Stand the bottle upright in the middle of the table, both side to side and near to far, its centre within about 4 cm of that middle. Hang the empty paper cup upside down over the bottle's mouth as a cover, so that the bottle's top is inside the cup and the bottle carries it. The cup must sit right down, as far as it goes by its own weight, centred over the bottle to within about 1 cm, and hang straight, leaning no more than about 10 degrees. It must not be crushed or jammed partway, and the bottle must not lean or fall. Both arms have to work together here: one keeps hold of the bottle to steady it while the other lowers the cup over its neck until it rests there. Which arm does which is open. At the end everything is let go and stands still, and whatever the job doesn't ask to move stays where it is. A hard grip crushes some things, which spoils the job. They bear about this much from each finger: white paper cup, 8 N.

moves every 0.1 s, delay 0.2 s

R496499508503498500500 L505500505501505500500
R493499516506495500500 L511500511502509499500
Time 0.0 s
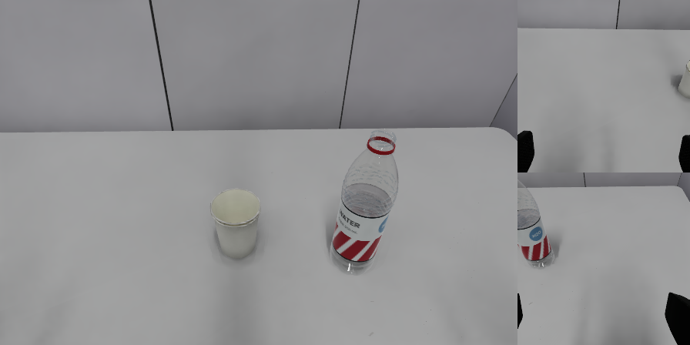C539 R573548278496546589600505503100 L424543274507549587600499492101

R484502535509492501500 L526504528502519498500
R477505551511489501500 L540508543500526498500
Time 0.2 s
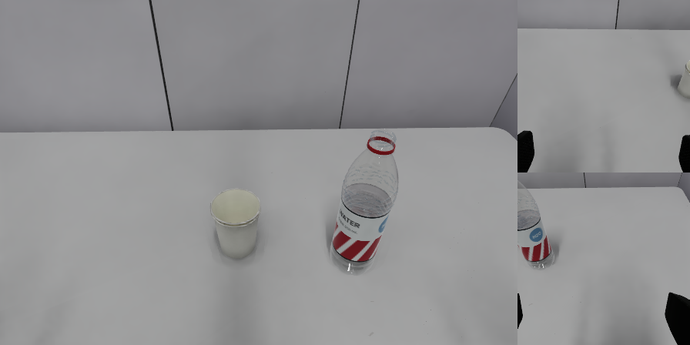C539 R572548279495545589600505503100 L425543274509549587600499491101

R474512560510487493500 L550515553498526499500
R474517561510485484500 L554519556498522500500
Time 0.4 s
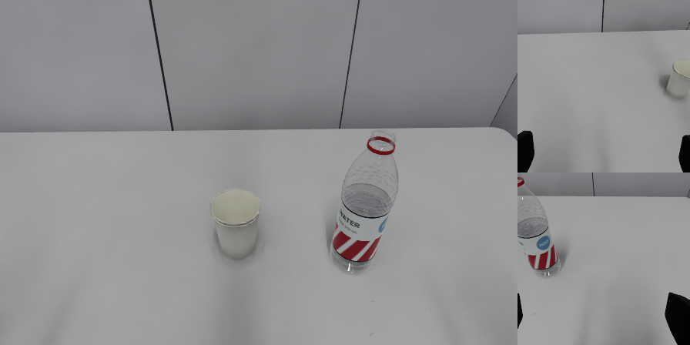C539 R569550287489540591599505510100 L430545281523549584597498475101

R477520552509482474500 L551525557500517505500
R481520543509480468500 L552529556501516509500
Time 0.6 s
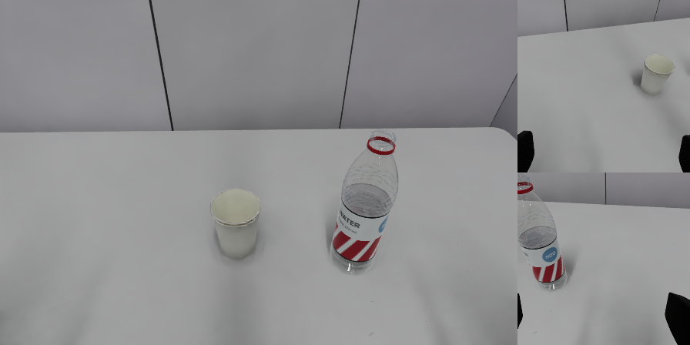C539 R564554297483538591598500518100 L438548290533551579593497463101

R486517534508482470500 L551534553505518513500
R489514523505483479500 L534524535506512510500
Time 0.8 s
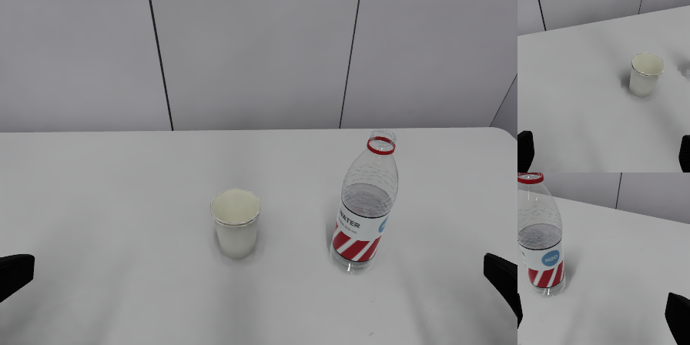C539 R561558305481538591595483528100 L447553300539554575589500454101

R492510512501487489500 L518511517505507504500
R488519514497481488500 L522518522505510507500
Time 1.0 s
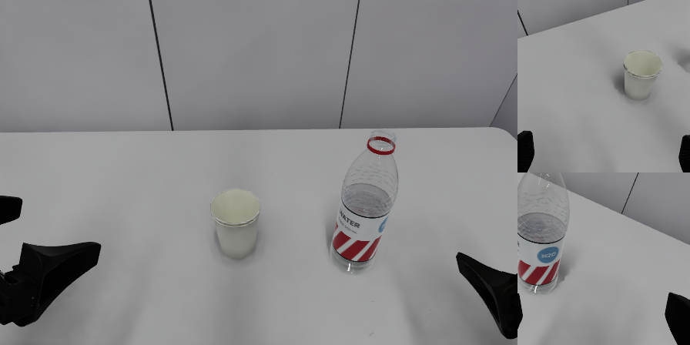C539 R559560308479538590589470534100 L452557306540555573585506449101

R484529518492472493500 L529528532507515509500
R486520515494477496500 L530527527506516507500
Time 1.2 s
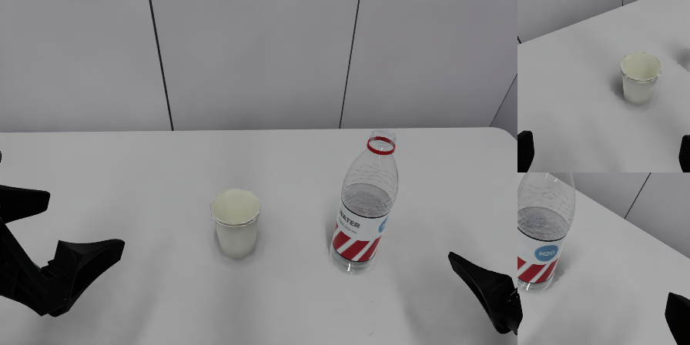C539 R558563311474541588583463542100 L455560310541554573583511446101

R483519513492474503500 L536529530506520503500
R485521511489475512500 L540535534504523494500
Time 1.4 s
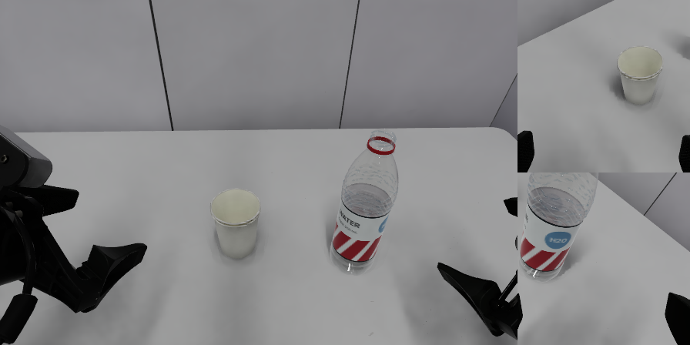C539 R556569314463547580573462556100 L459567316544556571576520438101

R486523511486474521500 L545542538502526486500
R487519505487480524500 L540536528500523478500
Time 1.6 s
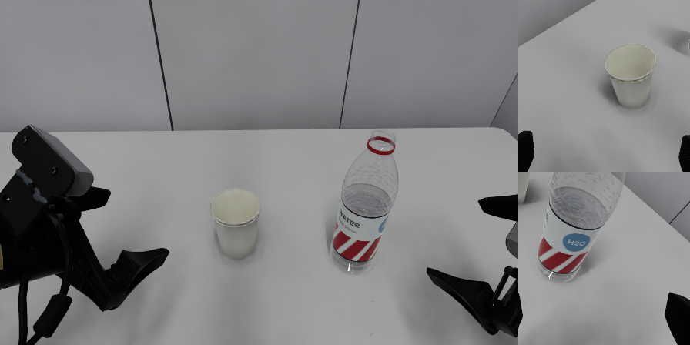C539 R554572317451549572567468567100 L465573322551555566569521430101

R489512502489487524500 L533527519498517475500
R493507500493493519500 L521515510498510478500
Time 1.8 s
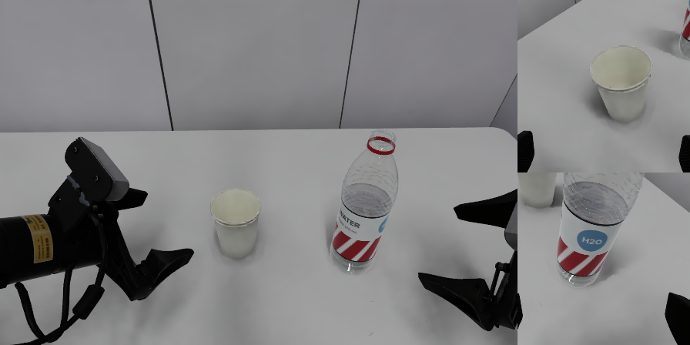C539 R552576318436548560560483578100 L471581328564550558560515421101

R496504500495497514500 L513508506498505484500
R498501500498498508500 L507503502499502490500
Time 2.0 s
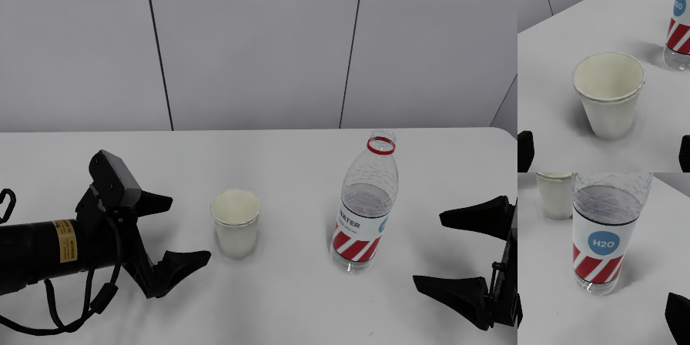C539 R550578318428543555558495581100 L476585331574542553556506417101

R500499501499499504500 L504501501499501495500
L503500500499501497500
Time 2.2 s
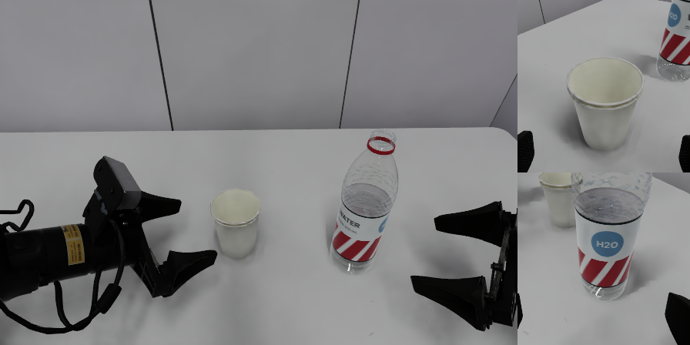C539 R550578318426541553558499581100 L477586331577538552555503417101

L502500500
hold
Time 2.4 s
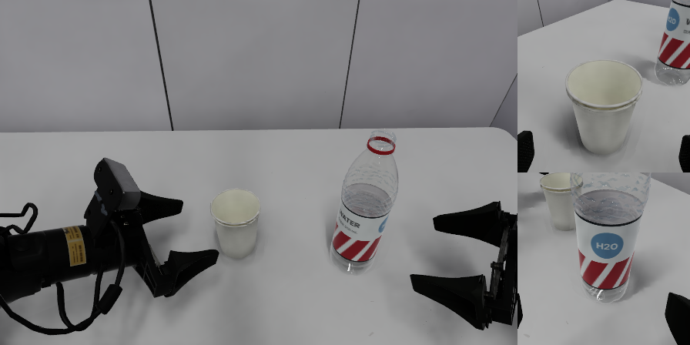C539 R550578318425540553558500582100 L477585332577536552555502416101

L502501499
hold
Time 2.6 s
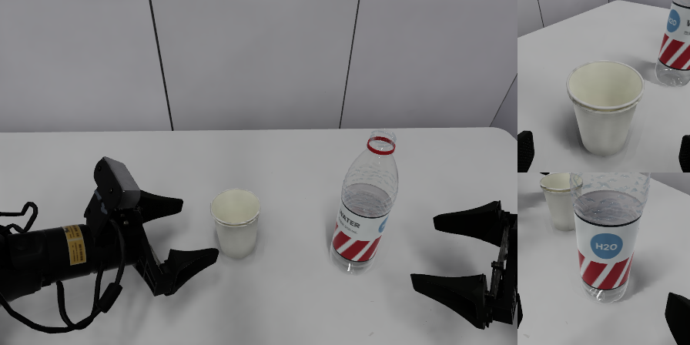C539 R550578318425539553558500582100 L477585332578536551555501416101

hold
hold
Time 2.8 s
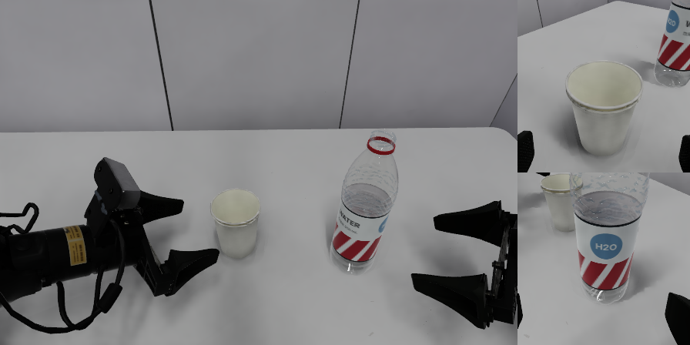C539 R550578318425539553558500582100 L477586332578536551555501416101

hold
R496502506501500501488 L505503503
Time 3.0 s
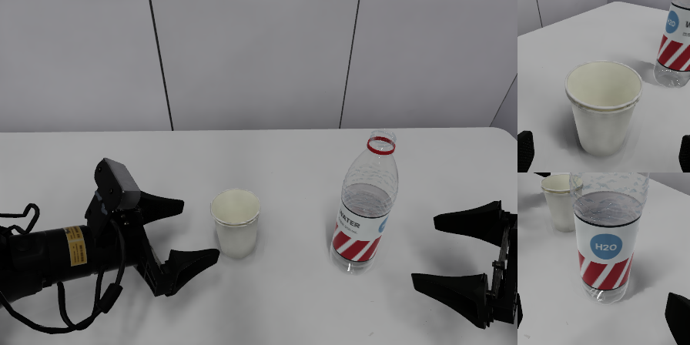C539 R550578318425539553558501582100 L477586332578536551555500416101

R491504511501500501488 L509506507501500499500
R482507520502500502493 L517512512
R475508527503501503500 L522516517502500498500
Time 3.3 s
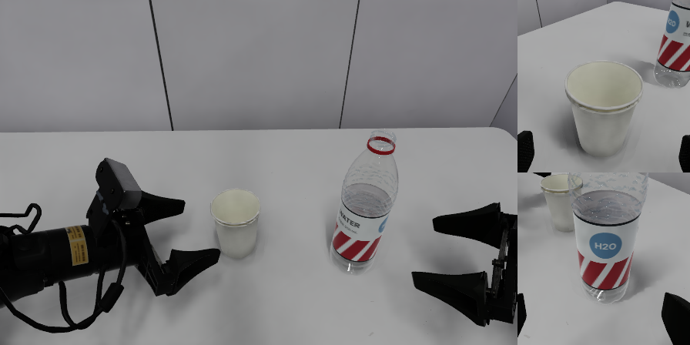C539 R549579319424539552557502582089 L479587332579535550554500416101

R471510530504501503500 L525517519503499498500
R470510530504501503500 L525516519503499498500
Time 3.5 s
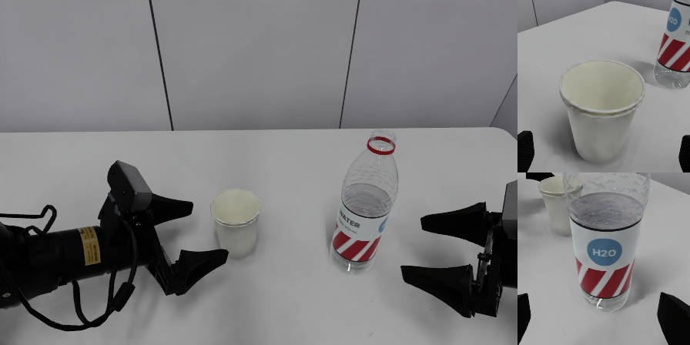C539 R545580323423537552557503582088 L482589335580535550553499415101

R473509525504501502500 L522513516503499499488
R476508521503502502500 L519511514502499499487
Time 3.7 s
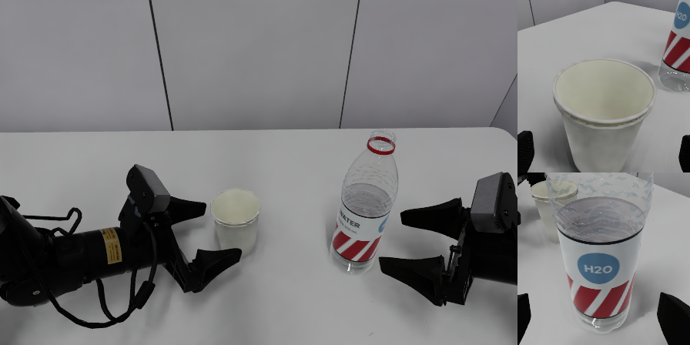C539 R540583327422535553557503582088 L486593338580533550553499415101

R483506514503501501500 L514507510502499499493
R488504510 L509505507
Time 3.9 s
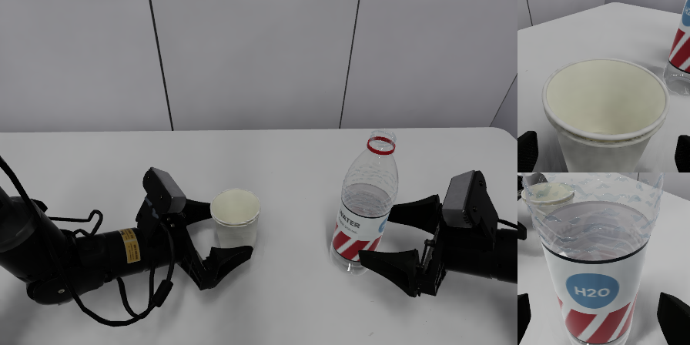C539 R536584331422533553557503582088 L490595340580532550553499415089

R494501506 L505502504
R497499504 L502500503
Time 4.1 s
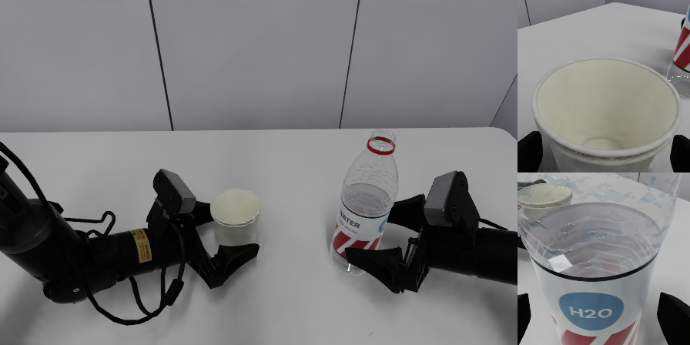C539 R534586332422533553557502582088 L492596341580531551554499416088

R498498502 L501499502
R498499502 L501499502
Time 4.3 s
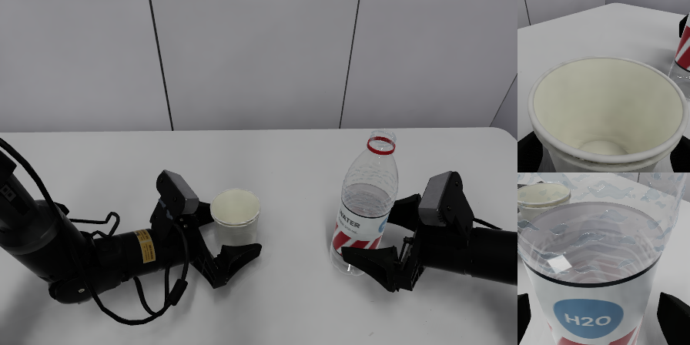C539 R533586333422532554557502582088 L492597341580531551554499416088

R499499502
R499499502
R499499501
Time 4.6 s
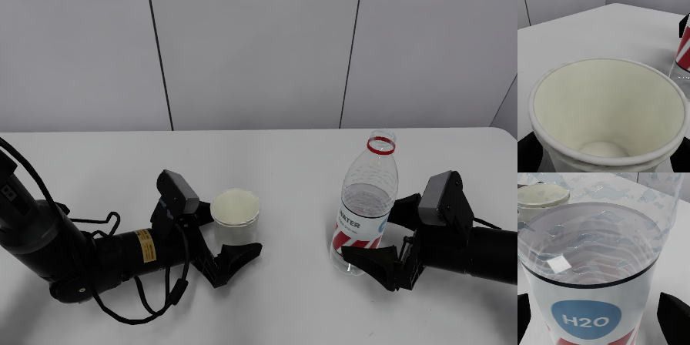C539 R533586333422532554557502582088 L492596342580531551554499416088

hold
hold
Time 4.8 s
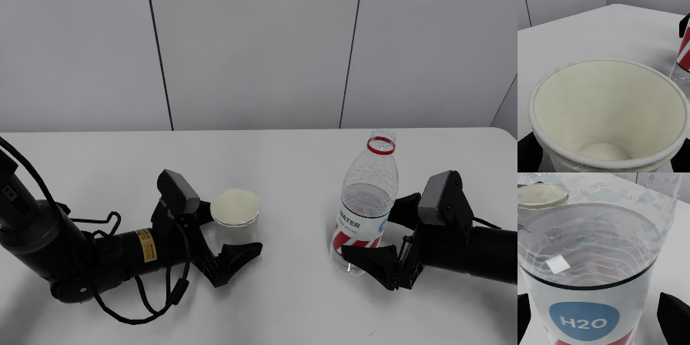C539 R533586333422532554558501582088 L492596342580531551554500416088

hold
hold
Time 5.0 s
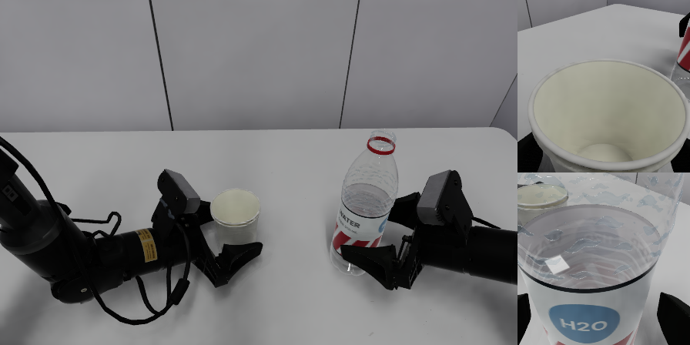C539 R533586333422532554558501582088 L492596342580531552554500416088

R500500500500500501469 L500500500500500500472
R500500500500500501469 L500500499500500500472
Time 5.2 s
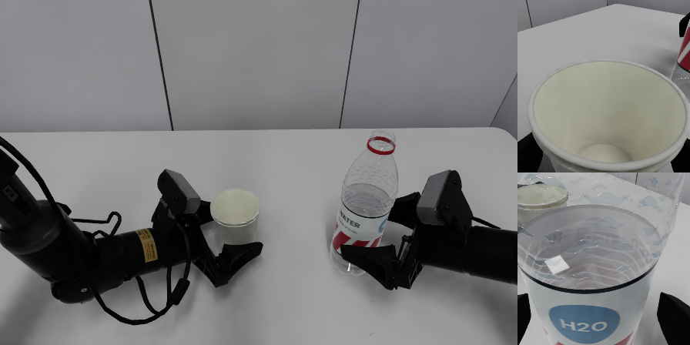C539 R533586333422532554558501582088 L492596342580531552554500416088

R500500500500500500483 L500500499500500500485
R500500500500500500494
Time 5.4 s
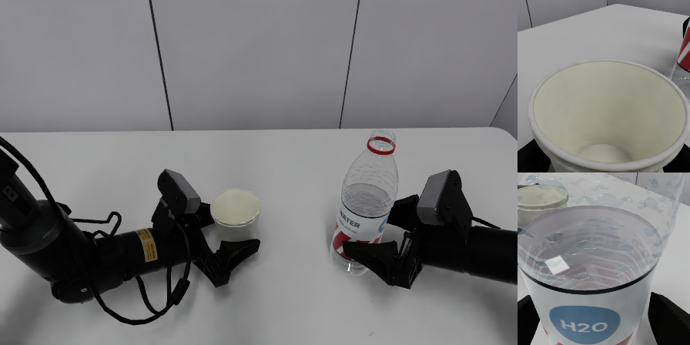C539 R533585333422532554558501582069 L492596342580531552554500416069

R500500500500501500495
R500500500500501500495
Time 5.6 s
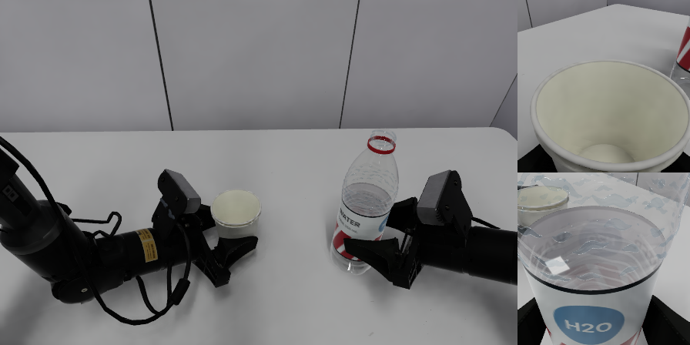C539 R533585333422531554558501582063 L492596342580531552554500416062

R501500500500500500505
hold
hold
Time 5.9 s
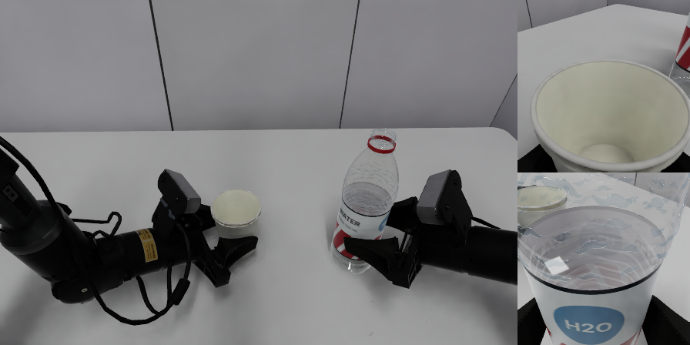C539 R533585334423531555558501581063 L492596342580531552554500416062

R499500498
R499500498
hold
L499493500501500500500
L499487499502500499500
L496471500497491500500
L494458501492483501500
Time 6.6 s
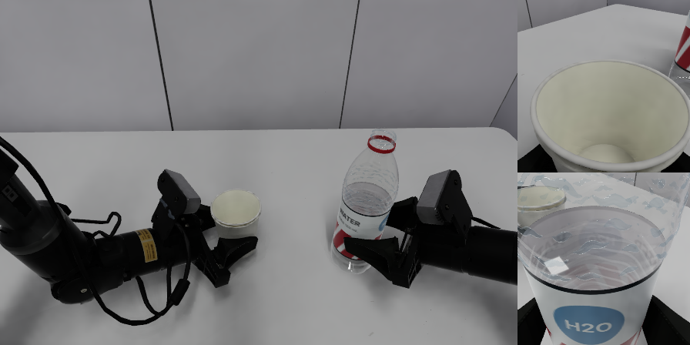C539 R533585334423531555558501581063 L492595342580530552554500416062

R498496500 L490448502483474497500
R497493500 L486446503476467492500
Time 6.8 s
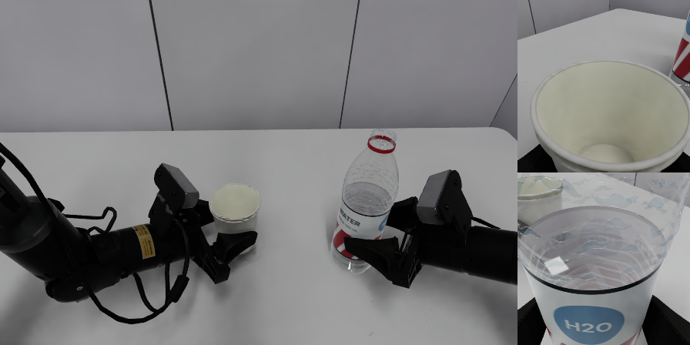C539 R533585334422531555558501581063 L492588341576531557560500420062

R489488504 L484450504471466485500
R481482508500501500500 L483454503469467481500
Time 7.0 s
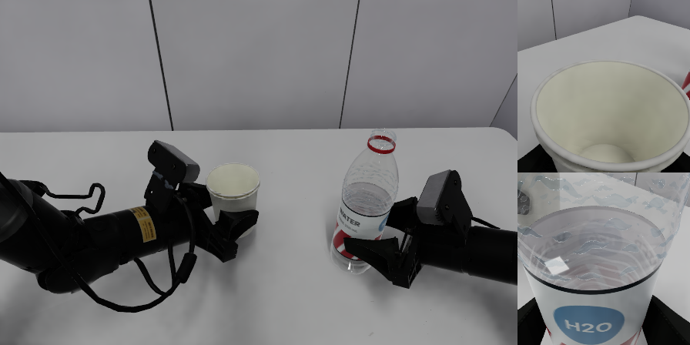C539 R533585334422532555558501582063 L490578341567535565572491431062

R470481512 L484458503468470477500
R465481519502504501500 L487458503469472474500
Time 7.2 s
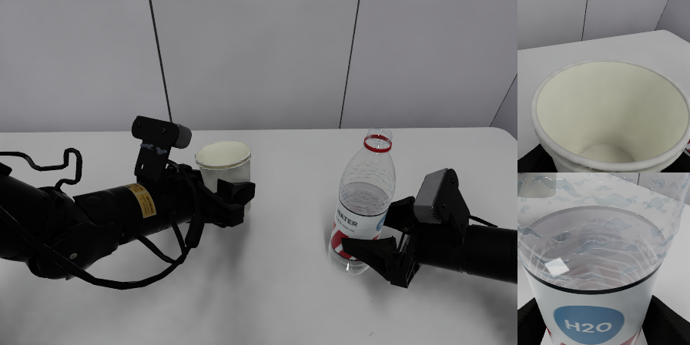C539 R530584333422533552556502583063 L488571341558540571582474449062

R462484523502505501500 L489461502469475471500
R461486524502506501500 L490463501469477470500
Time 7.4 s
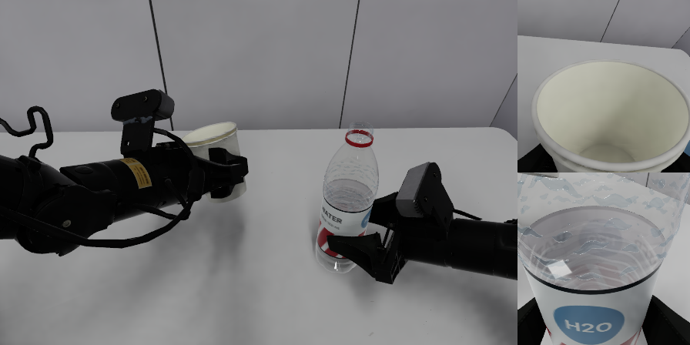C539 R524583334421534552556502583063 L486564342551545573584455469062

R461489524502506501500 L491466501469479469500
R460492524501505501500 L491467502469480469500
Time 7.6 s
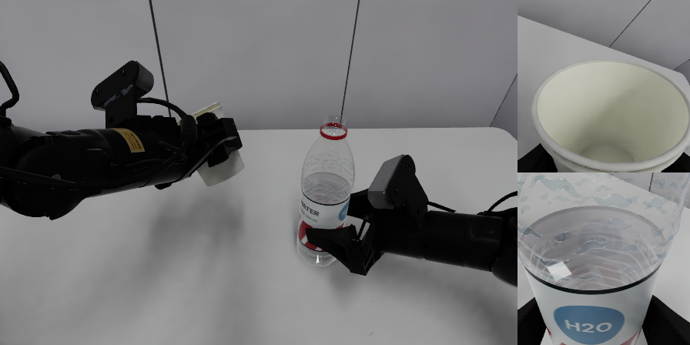C539 R517582336422534553557501582063 L485558341549548572578438488062

R460498524501505501500 L491468502469482468500
R460501523500505501500 L492469502469484467500
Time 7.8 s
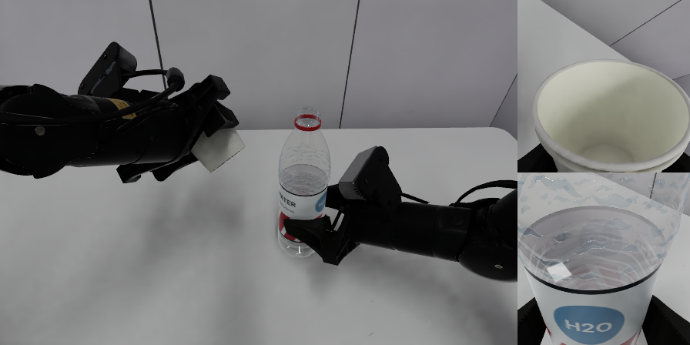C539 R511581338423534554558500582063 L485554341549551571569428503062

R464505521500505502500 L494470501468487466500
R468508520501504501500 L496471500468488466500
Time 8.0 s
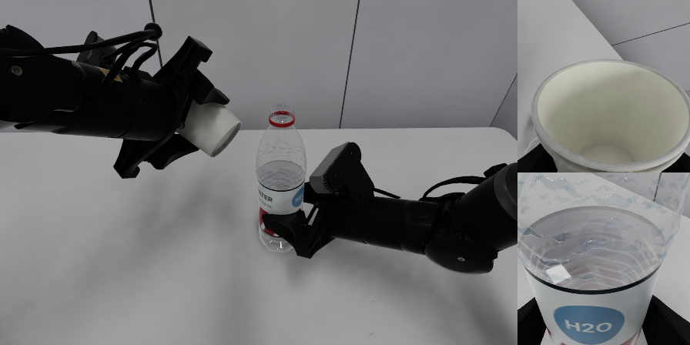C539 R502582342424534555559501581063 L484548342552554566549418528062

R478508516502504501500 L498473499468491466500
R487506513502503501500 L499475499468492466500
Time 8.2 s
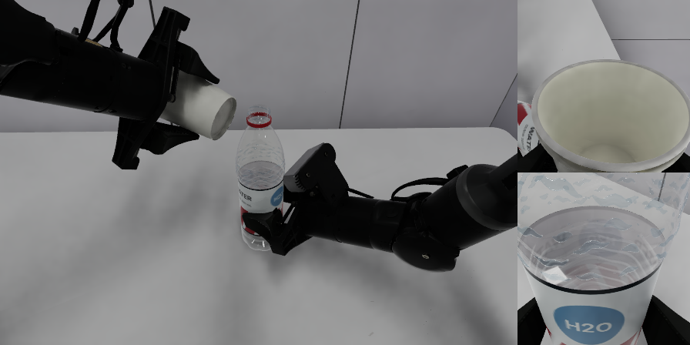C539 R496585343424535555559501580063 L483543342557555561531417546062

R495504509501503501500 L502479499467495466500
R499505506 L503482499466497466500
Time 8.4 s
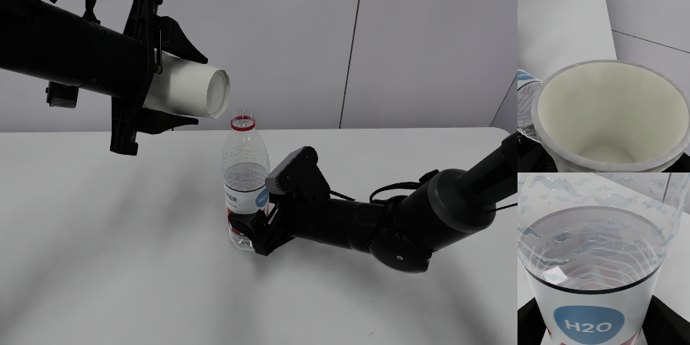C539 R493585345425533557560500580063 L482538343564553556511421561062

R500505505 L505485498466500466500
R501505505 L505486498466502465500
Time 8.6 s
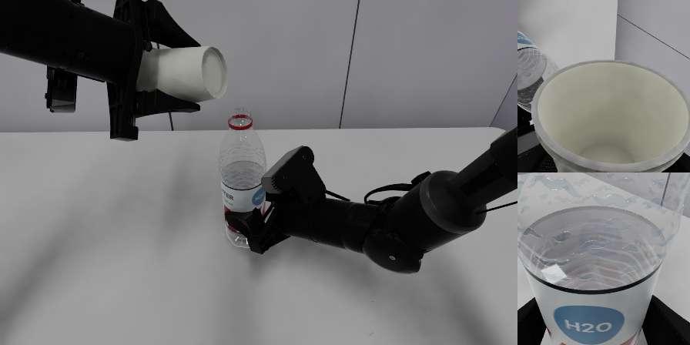C539 R493585346425532557561501580063 L482536343570550551499429571062

R501505505 L507487497467504466500
R502505504 L508488497467506466500
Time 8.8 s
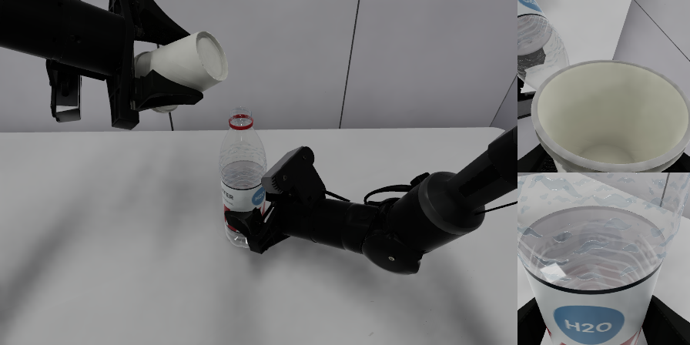C539 R493585346425531558561501579063 L483533344579543543482449584062

R502505504 L508489497472507470500
R502505504 L507490497476507474500
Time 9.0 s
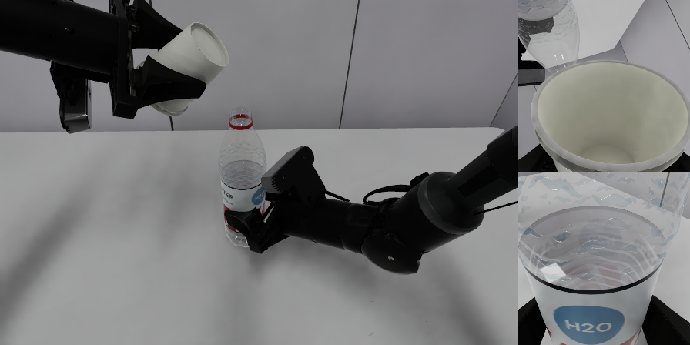C539 R493585346425531558561501579063 L484532344587535534476469592062

R502504503 L505491496483506481500
R501504502 L503492496489505486500
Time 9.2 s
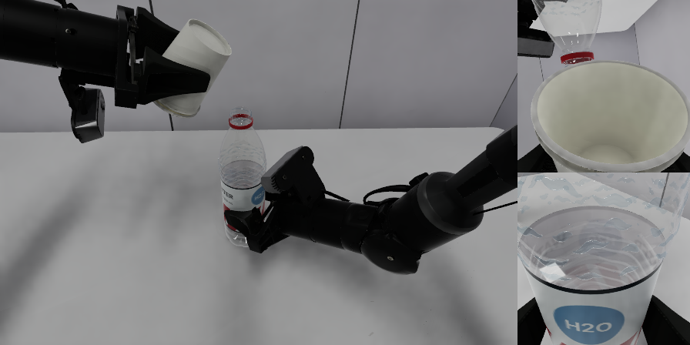C539 R493585346425531558561501579063 L484531344591528529475483595062

R501504501 L501492497494504492500
R502504500 L500493497497503495500
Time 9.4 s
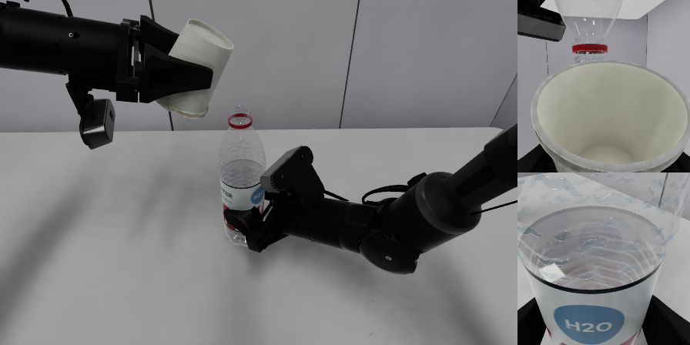C539 R492585347425531558562501579063 L485531344595520525476496597062

R502504500 L499493497498503497500
R502504500 L499493497499503497500
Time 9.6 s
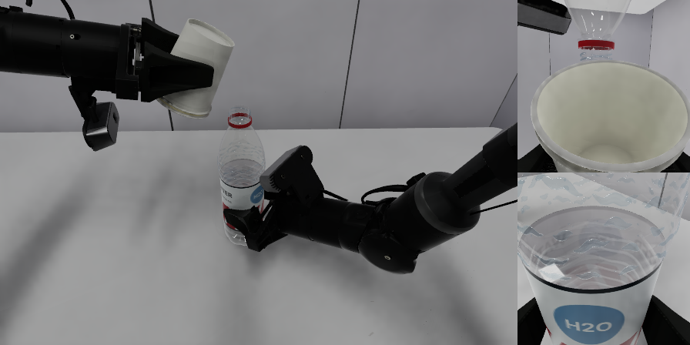C539 R492585347425531558562501579063 L486530344595519524476498597062

R502504500 L499494497499503497500
R502503500 L499495498499502498500
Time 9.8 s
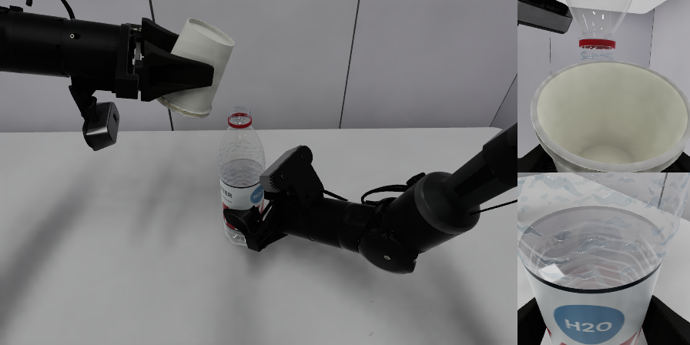C539 R492585347425531558562501579063 L486530344596518523477498597062

R501503500 L500497499
R501503500
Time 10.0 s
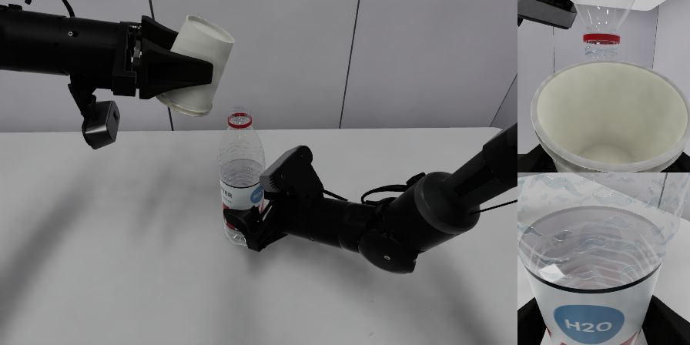C539 R492585347425531558562501579063 L486529344596517522478499598062

R501503500
R501503499
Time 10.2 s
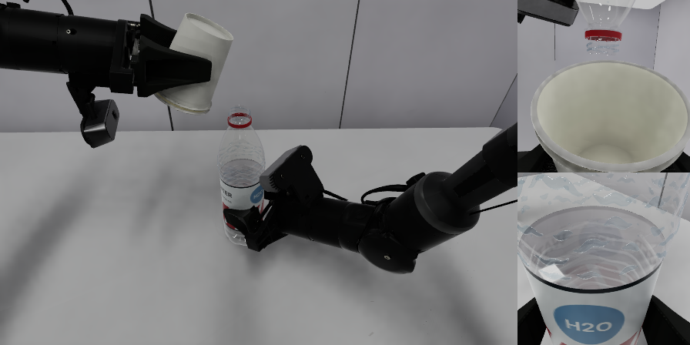C539 R492585347425531558562501579063 L485529344596517522478499598062

R501502499
R501502499
R501502500
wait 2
L504498500
L508496501
L520495502
L530495503
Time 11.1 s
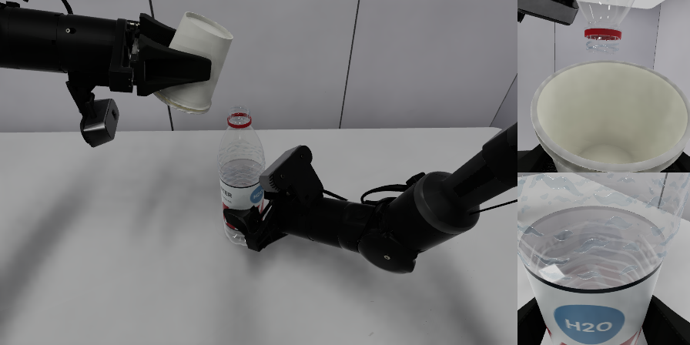C539 R492585347425531558562500579063 L486528344596516521479500598062

L535503504
L536511505
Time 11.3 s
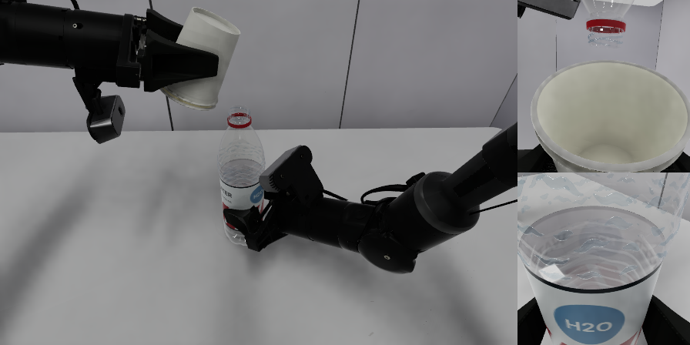C539 R492585347425531558562500579063 L489527344597516520479500598062

L526521505
L515527504
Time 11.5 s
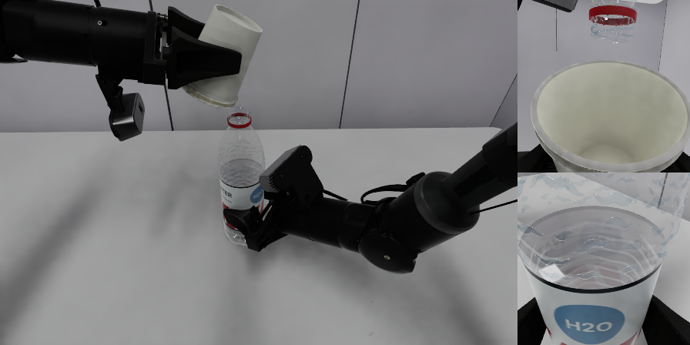C539 R492585347425531558562500579063 L495527344597516520480500598062

L506529503
L502530501
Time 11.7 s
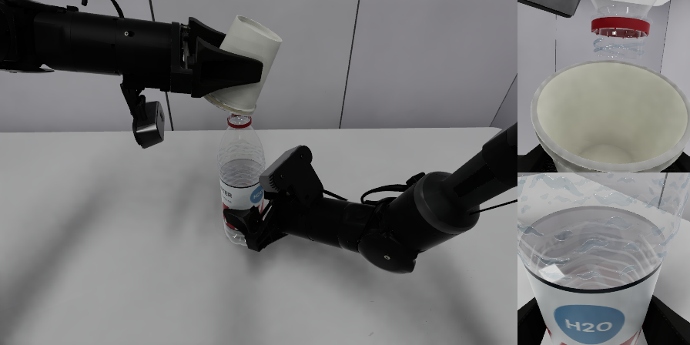C539 R492585347425531558562500579063 L499530345597516520479501598062

L498528500
L496526499
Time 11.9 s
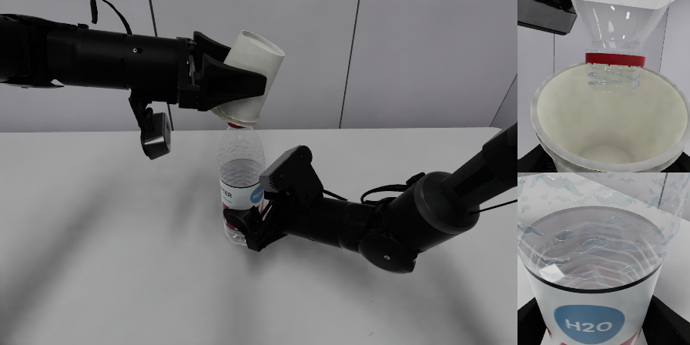C539 R492585347425531558562500579063 L499535345597516521479501598062

L494524498
L493523498
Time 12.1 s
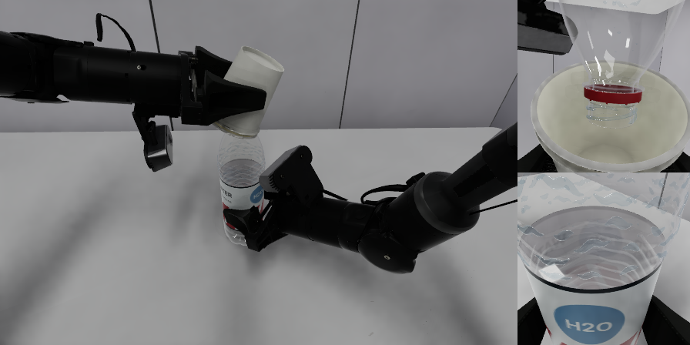C539 R492585347425531558562500579063 L499539345596516521479501598062

L494523497
L495523498
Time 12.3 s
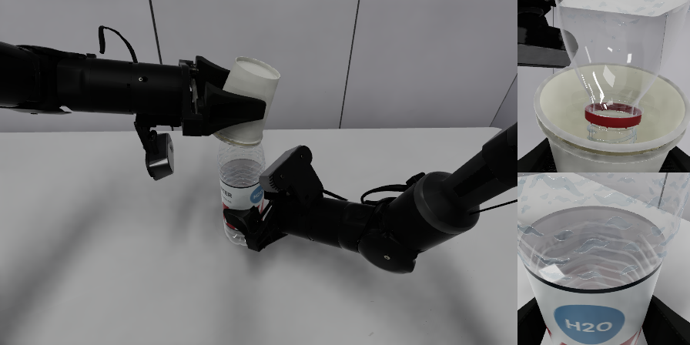C539 R492585347425531558562500579063 L499542345596516521479500598062

L497521498
L497518499
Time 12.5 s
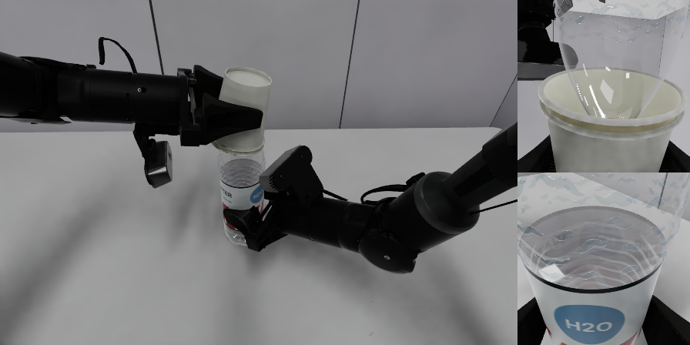C539 R492585347425531558562500579063 L498545345596516521479500598062

L498513499
L498511498
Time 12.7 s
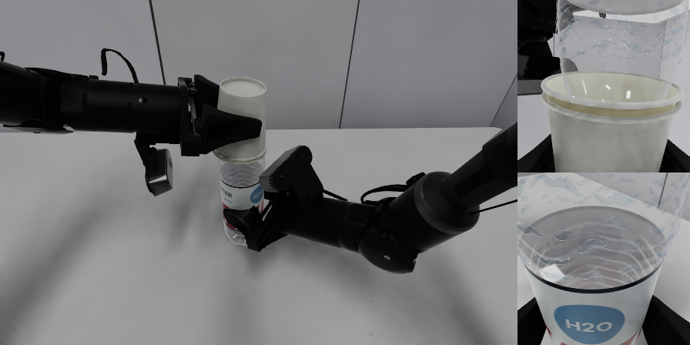C539 R492585347425531558562500579063 L498548345596516521479500598062

L499508497
L499506497
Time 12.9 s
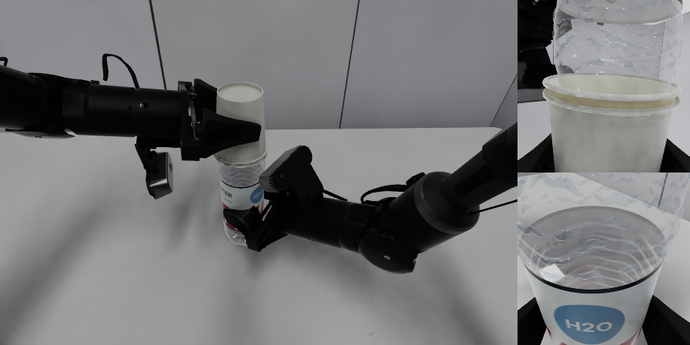C539 R492585347425531558562500579063 L498549345596516521478500598062

L499506497
L499506497
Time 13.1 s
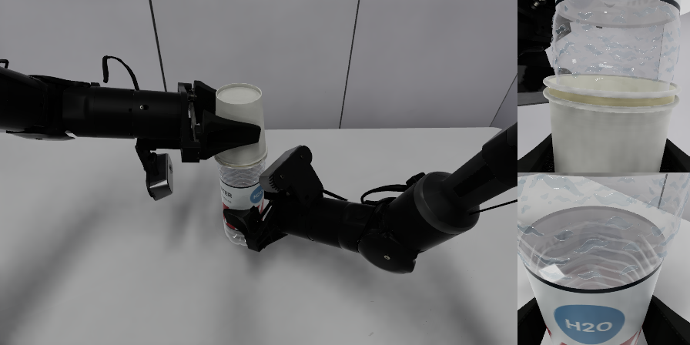C539 R492585347425531558562500579063 L498549345596516521478500598062

L498505497
L499505498
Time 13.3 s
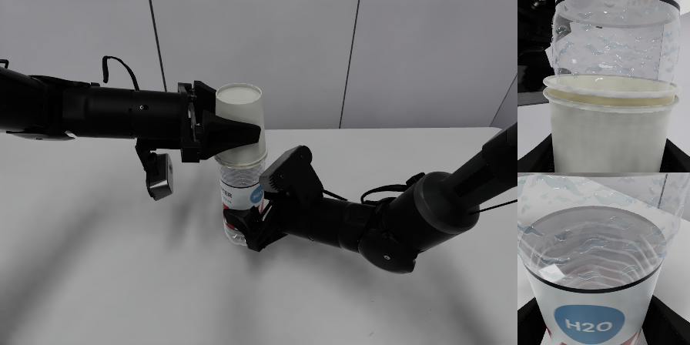C539 R492585347425531558562500579063 L498549345596516522478500598062

L499504498
L499503498
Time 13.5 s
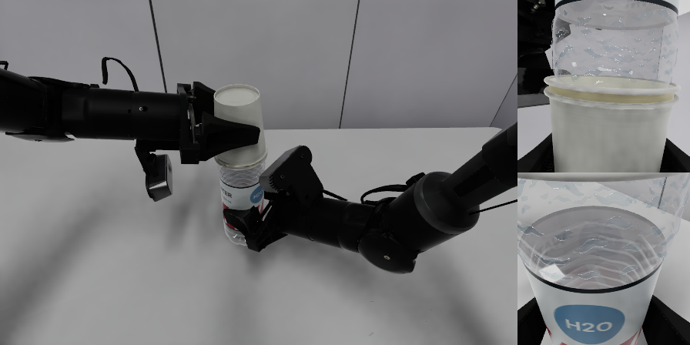C539 R492585347425531558561500579063 L498549345596516522478499598062

L500503498
L500503498
L500503499
L499503499
L499503500
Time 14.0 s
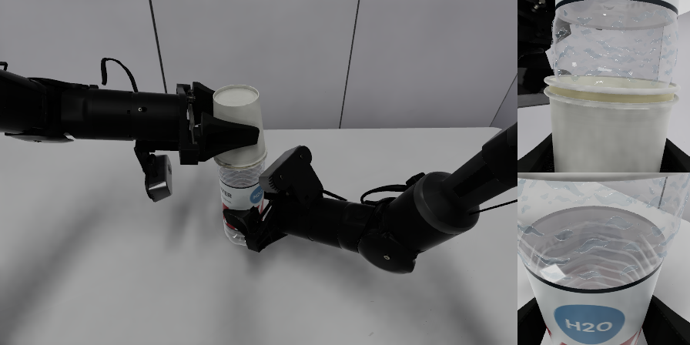C539 R492585347425531558561500579063 L497549345596516522478499598062

L500503500
L500503500
L500502500
L499502500
L500502500
L500502500
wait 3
L499501500500500500526
L499501500500500500526
R501501500499500500537 L496497500501500499515
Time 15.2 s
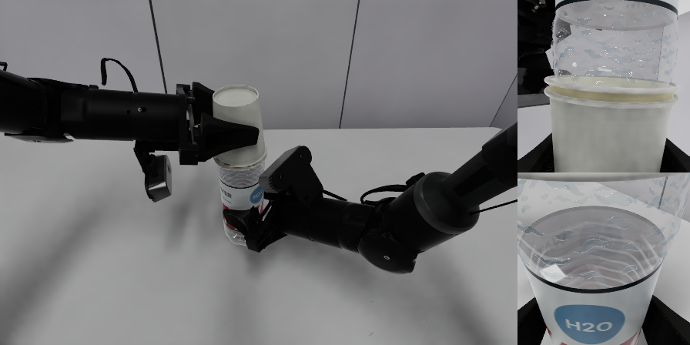C539 R492585347425531558561500579063 L497551344596517521479500598073

R501501499499500500537 L493489502502499498500
R503494497500500502525 L480485499503497498500
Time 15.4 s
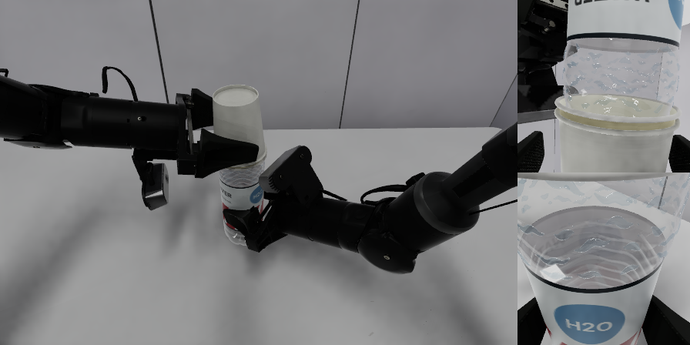C539 R493588347426534558562499579075 L497553344596519521479501598087

R502480495503499505506 L470482495503496497500
R511474488504499506500 L464476493504494497512
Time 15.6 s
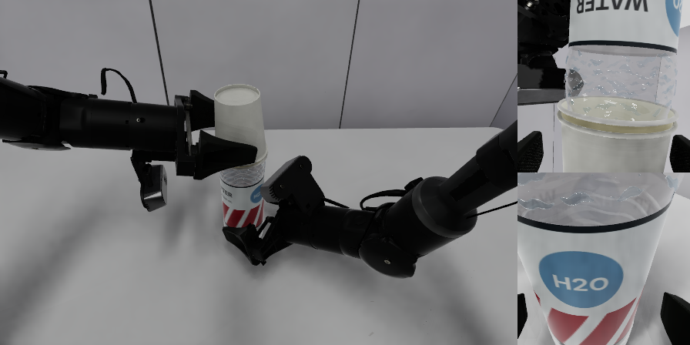C539 R494591346428538558562500578096 L495554344596520521478502598088

R519468482505499506500 L463473492505494497513
R523463479505499506500 L473474493505495497506
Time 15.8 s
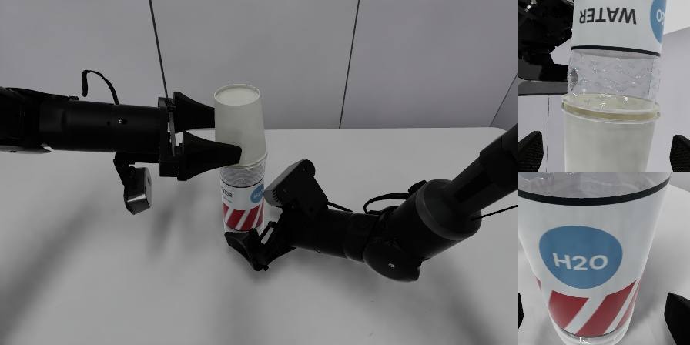C539 R496592345428539558563501578099 L490553343595520525474503596091

R523460478505498506500 L482476494505497498500
R515462484505498506500 L493480496505500498500
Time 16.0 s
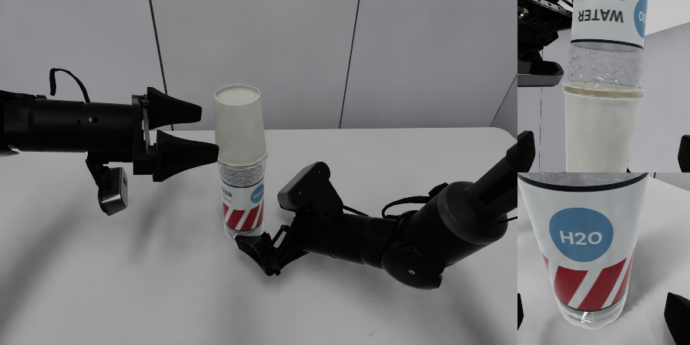C539 R502590340429539558564502577099 L481551342593520531468503595100

R508466489505498506500 L498483497504501497500
R500472494505498506500 L501485498504501497500
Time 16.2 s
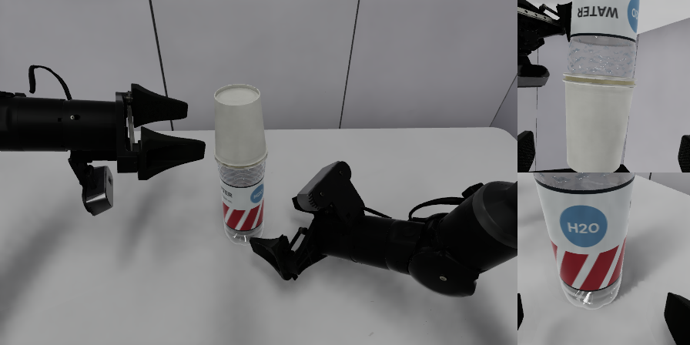C539 R507586337429539558564501577099 L479549342592520532467502594100

R497476498504498506500 L502485498504501497500
R495479500504498506500 L502485499504501497500
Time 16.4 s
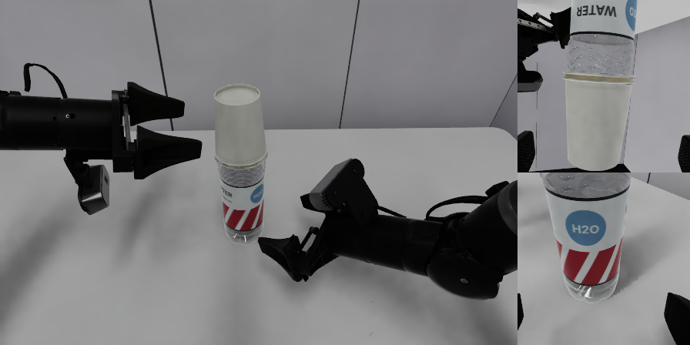C539 R508584336429539558563501577099 L479550342592520532467502594100

R494479500504498505500 L502484499504501497500
R494479500504498505500 L502486500504501497500
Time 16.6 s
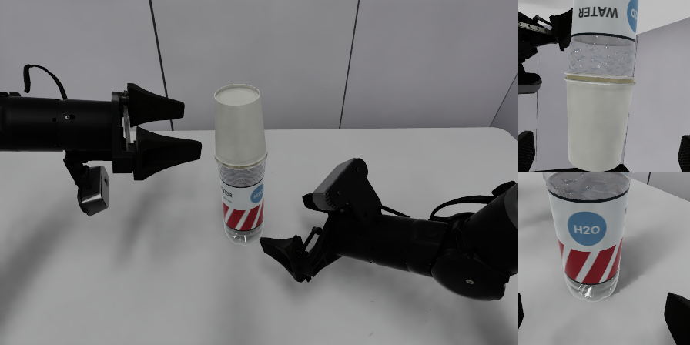C539 R509584336428538558563501577099 L479549341593520532467502594100

R494479500504498506500 L501490501503501498500
R494484500504499505500 L501493502
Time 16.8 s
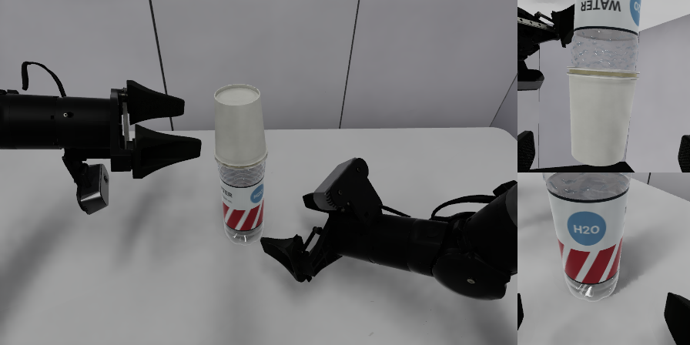C539 R508583336428538558563501578099 L479548341593519531468501595100

R496490500502499503500 L500496502
R498495500 L500498502
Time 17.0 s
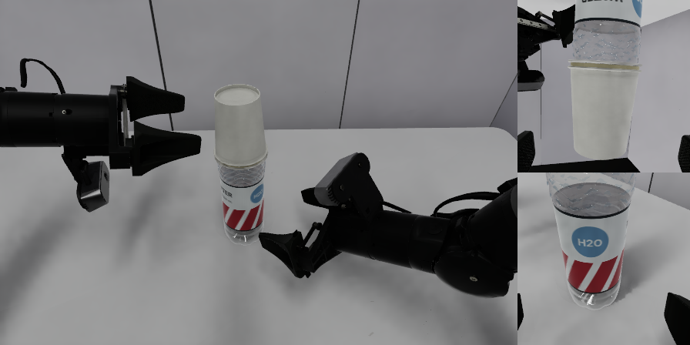C539 R507580336426534558562501578099 L480546341593518531468500595100

R499498500
hold
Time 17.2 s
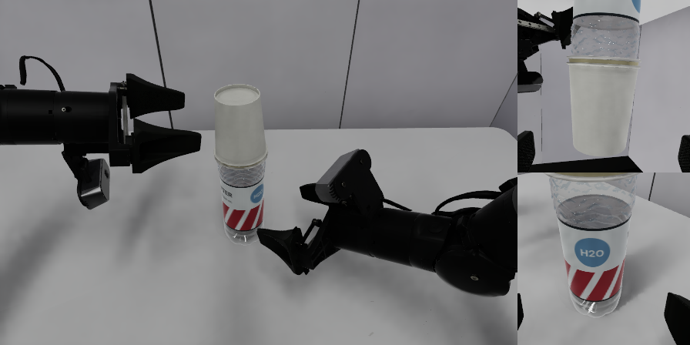C539 R507580336426533558562501578099 L480546341593517531468500595100

hold
hold
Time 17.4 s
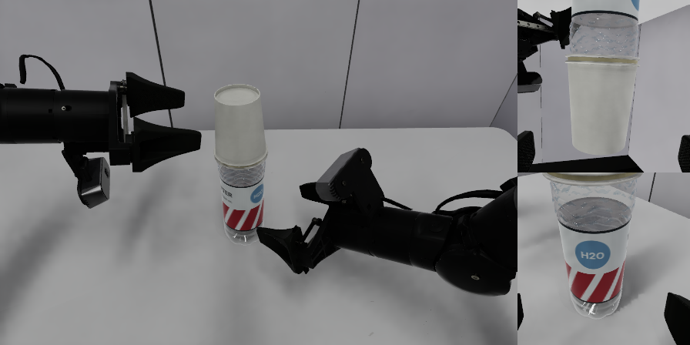C539 R507579336426533558562501578099 L480546341593517531468499595100

hold
hold
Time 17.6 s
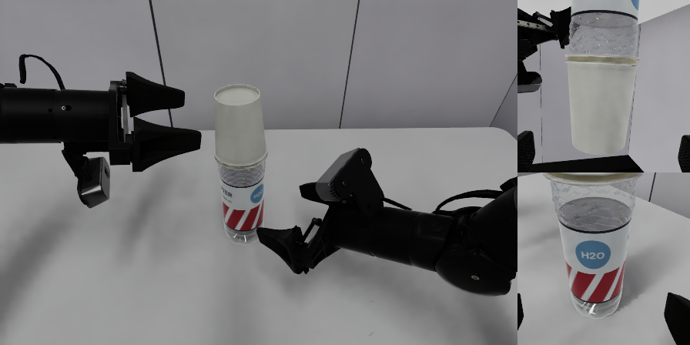C539 R507579336426533558562501578099 L480546341593517531468499595100

hold
hold
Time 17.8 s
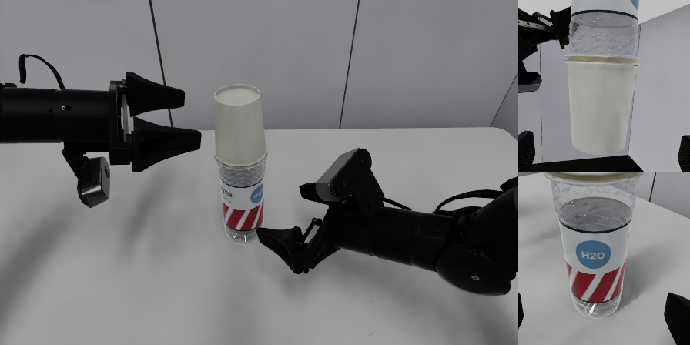C539 R507579336426533558562501579099 L480546341593517531468499595100

hold
hold
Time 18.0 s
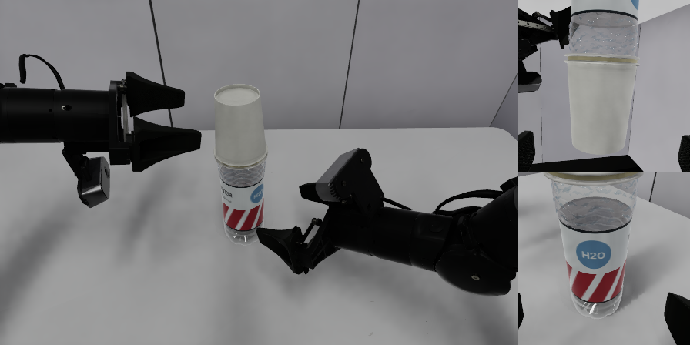C539 R507579336426533558562501579099 L480546341593517531468499595100

hold
hold
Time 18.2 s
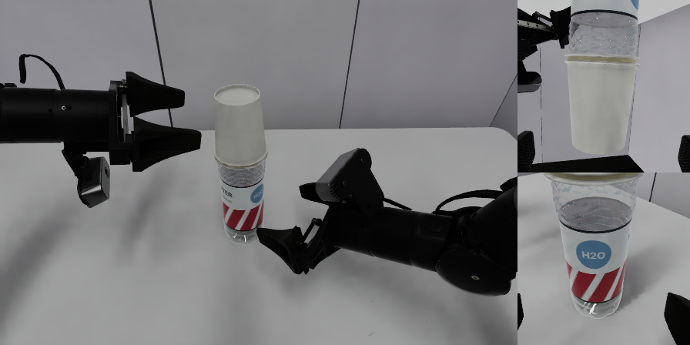C539 R507579336426533558562501579099 L480546341593517531468499595100

hold
hold
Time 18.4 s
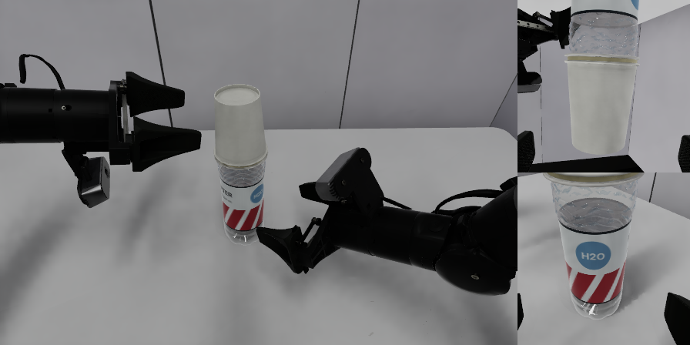C539 R507579336426533558562501579099 L480546341593517531468499595100

done
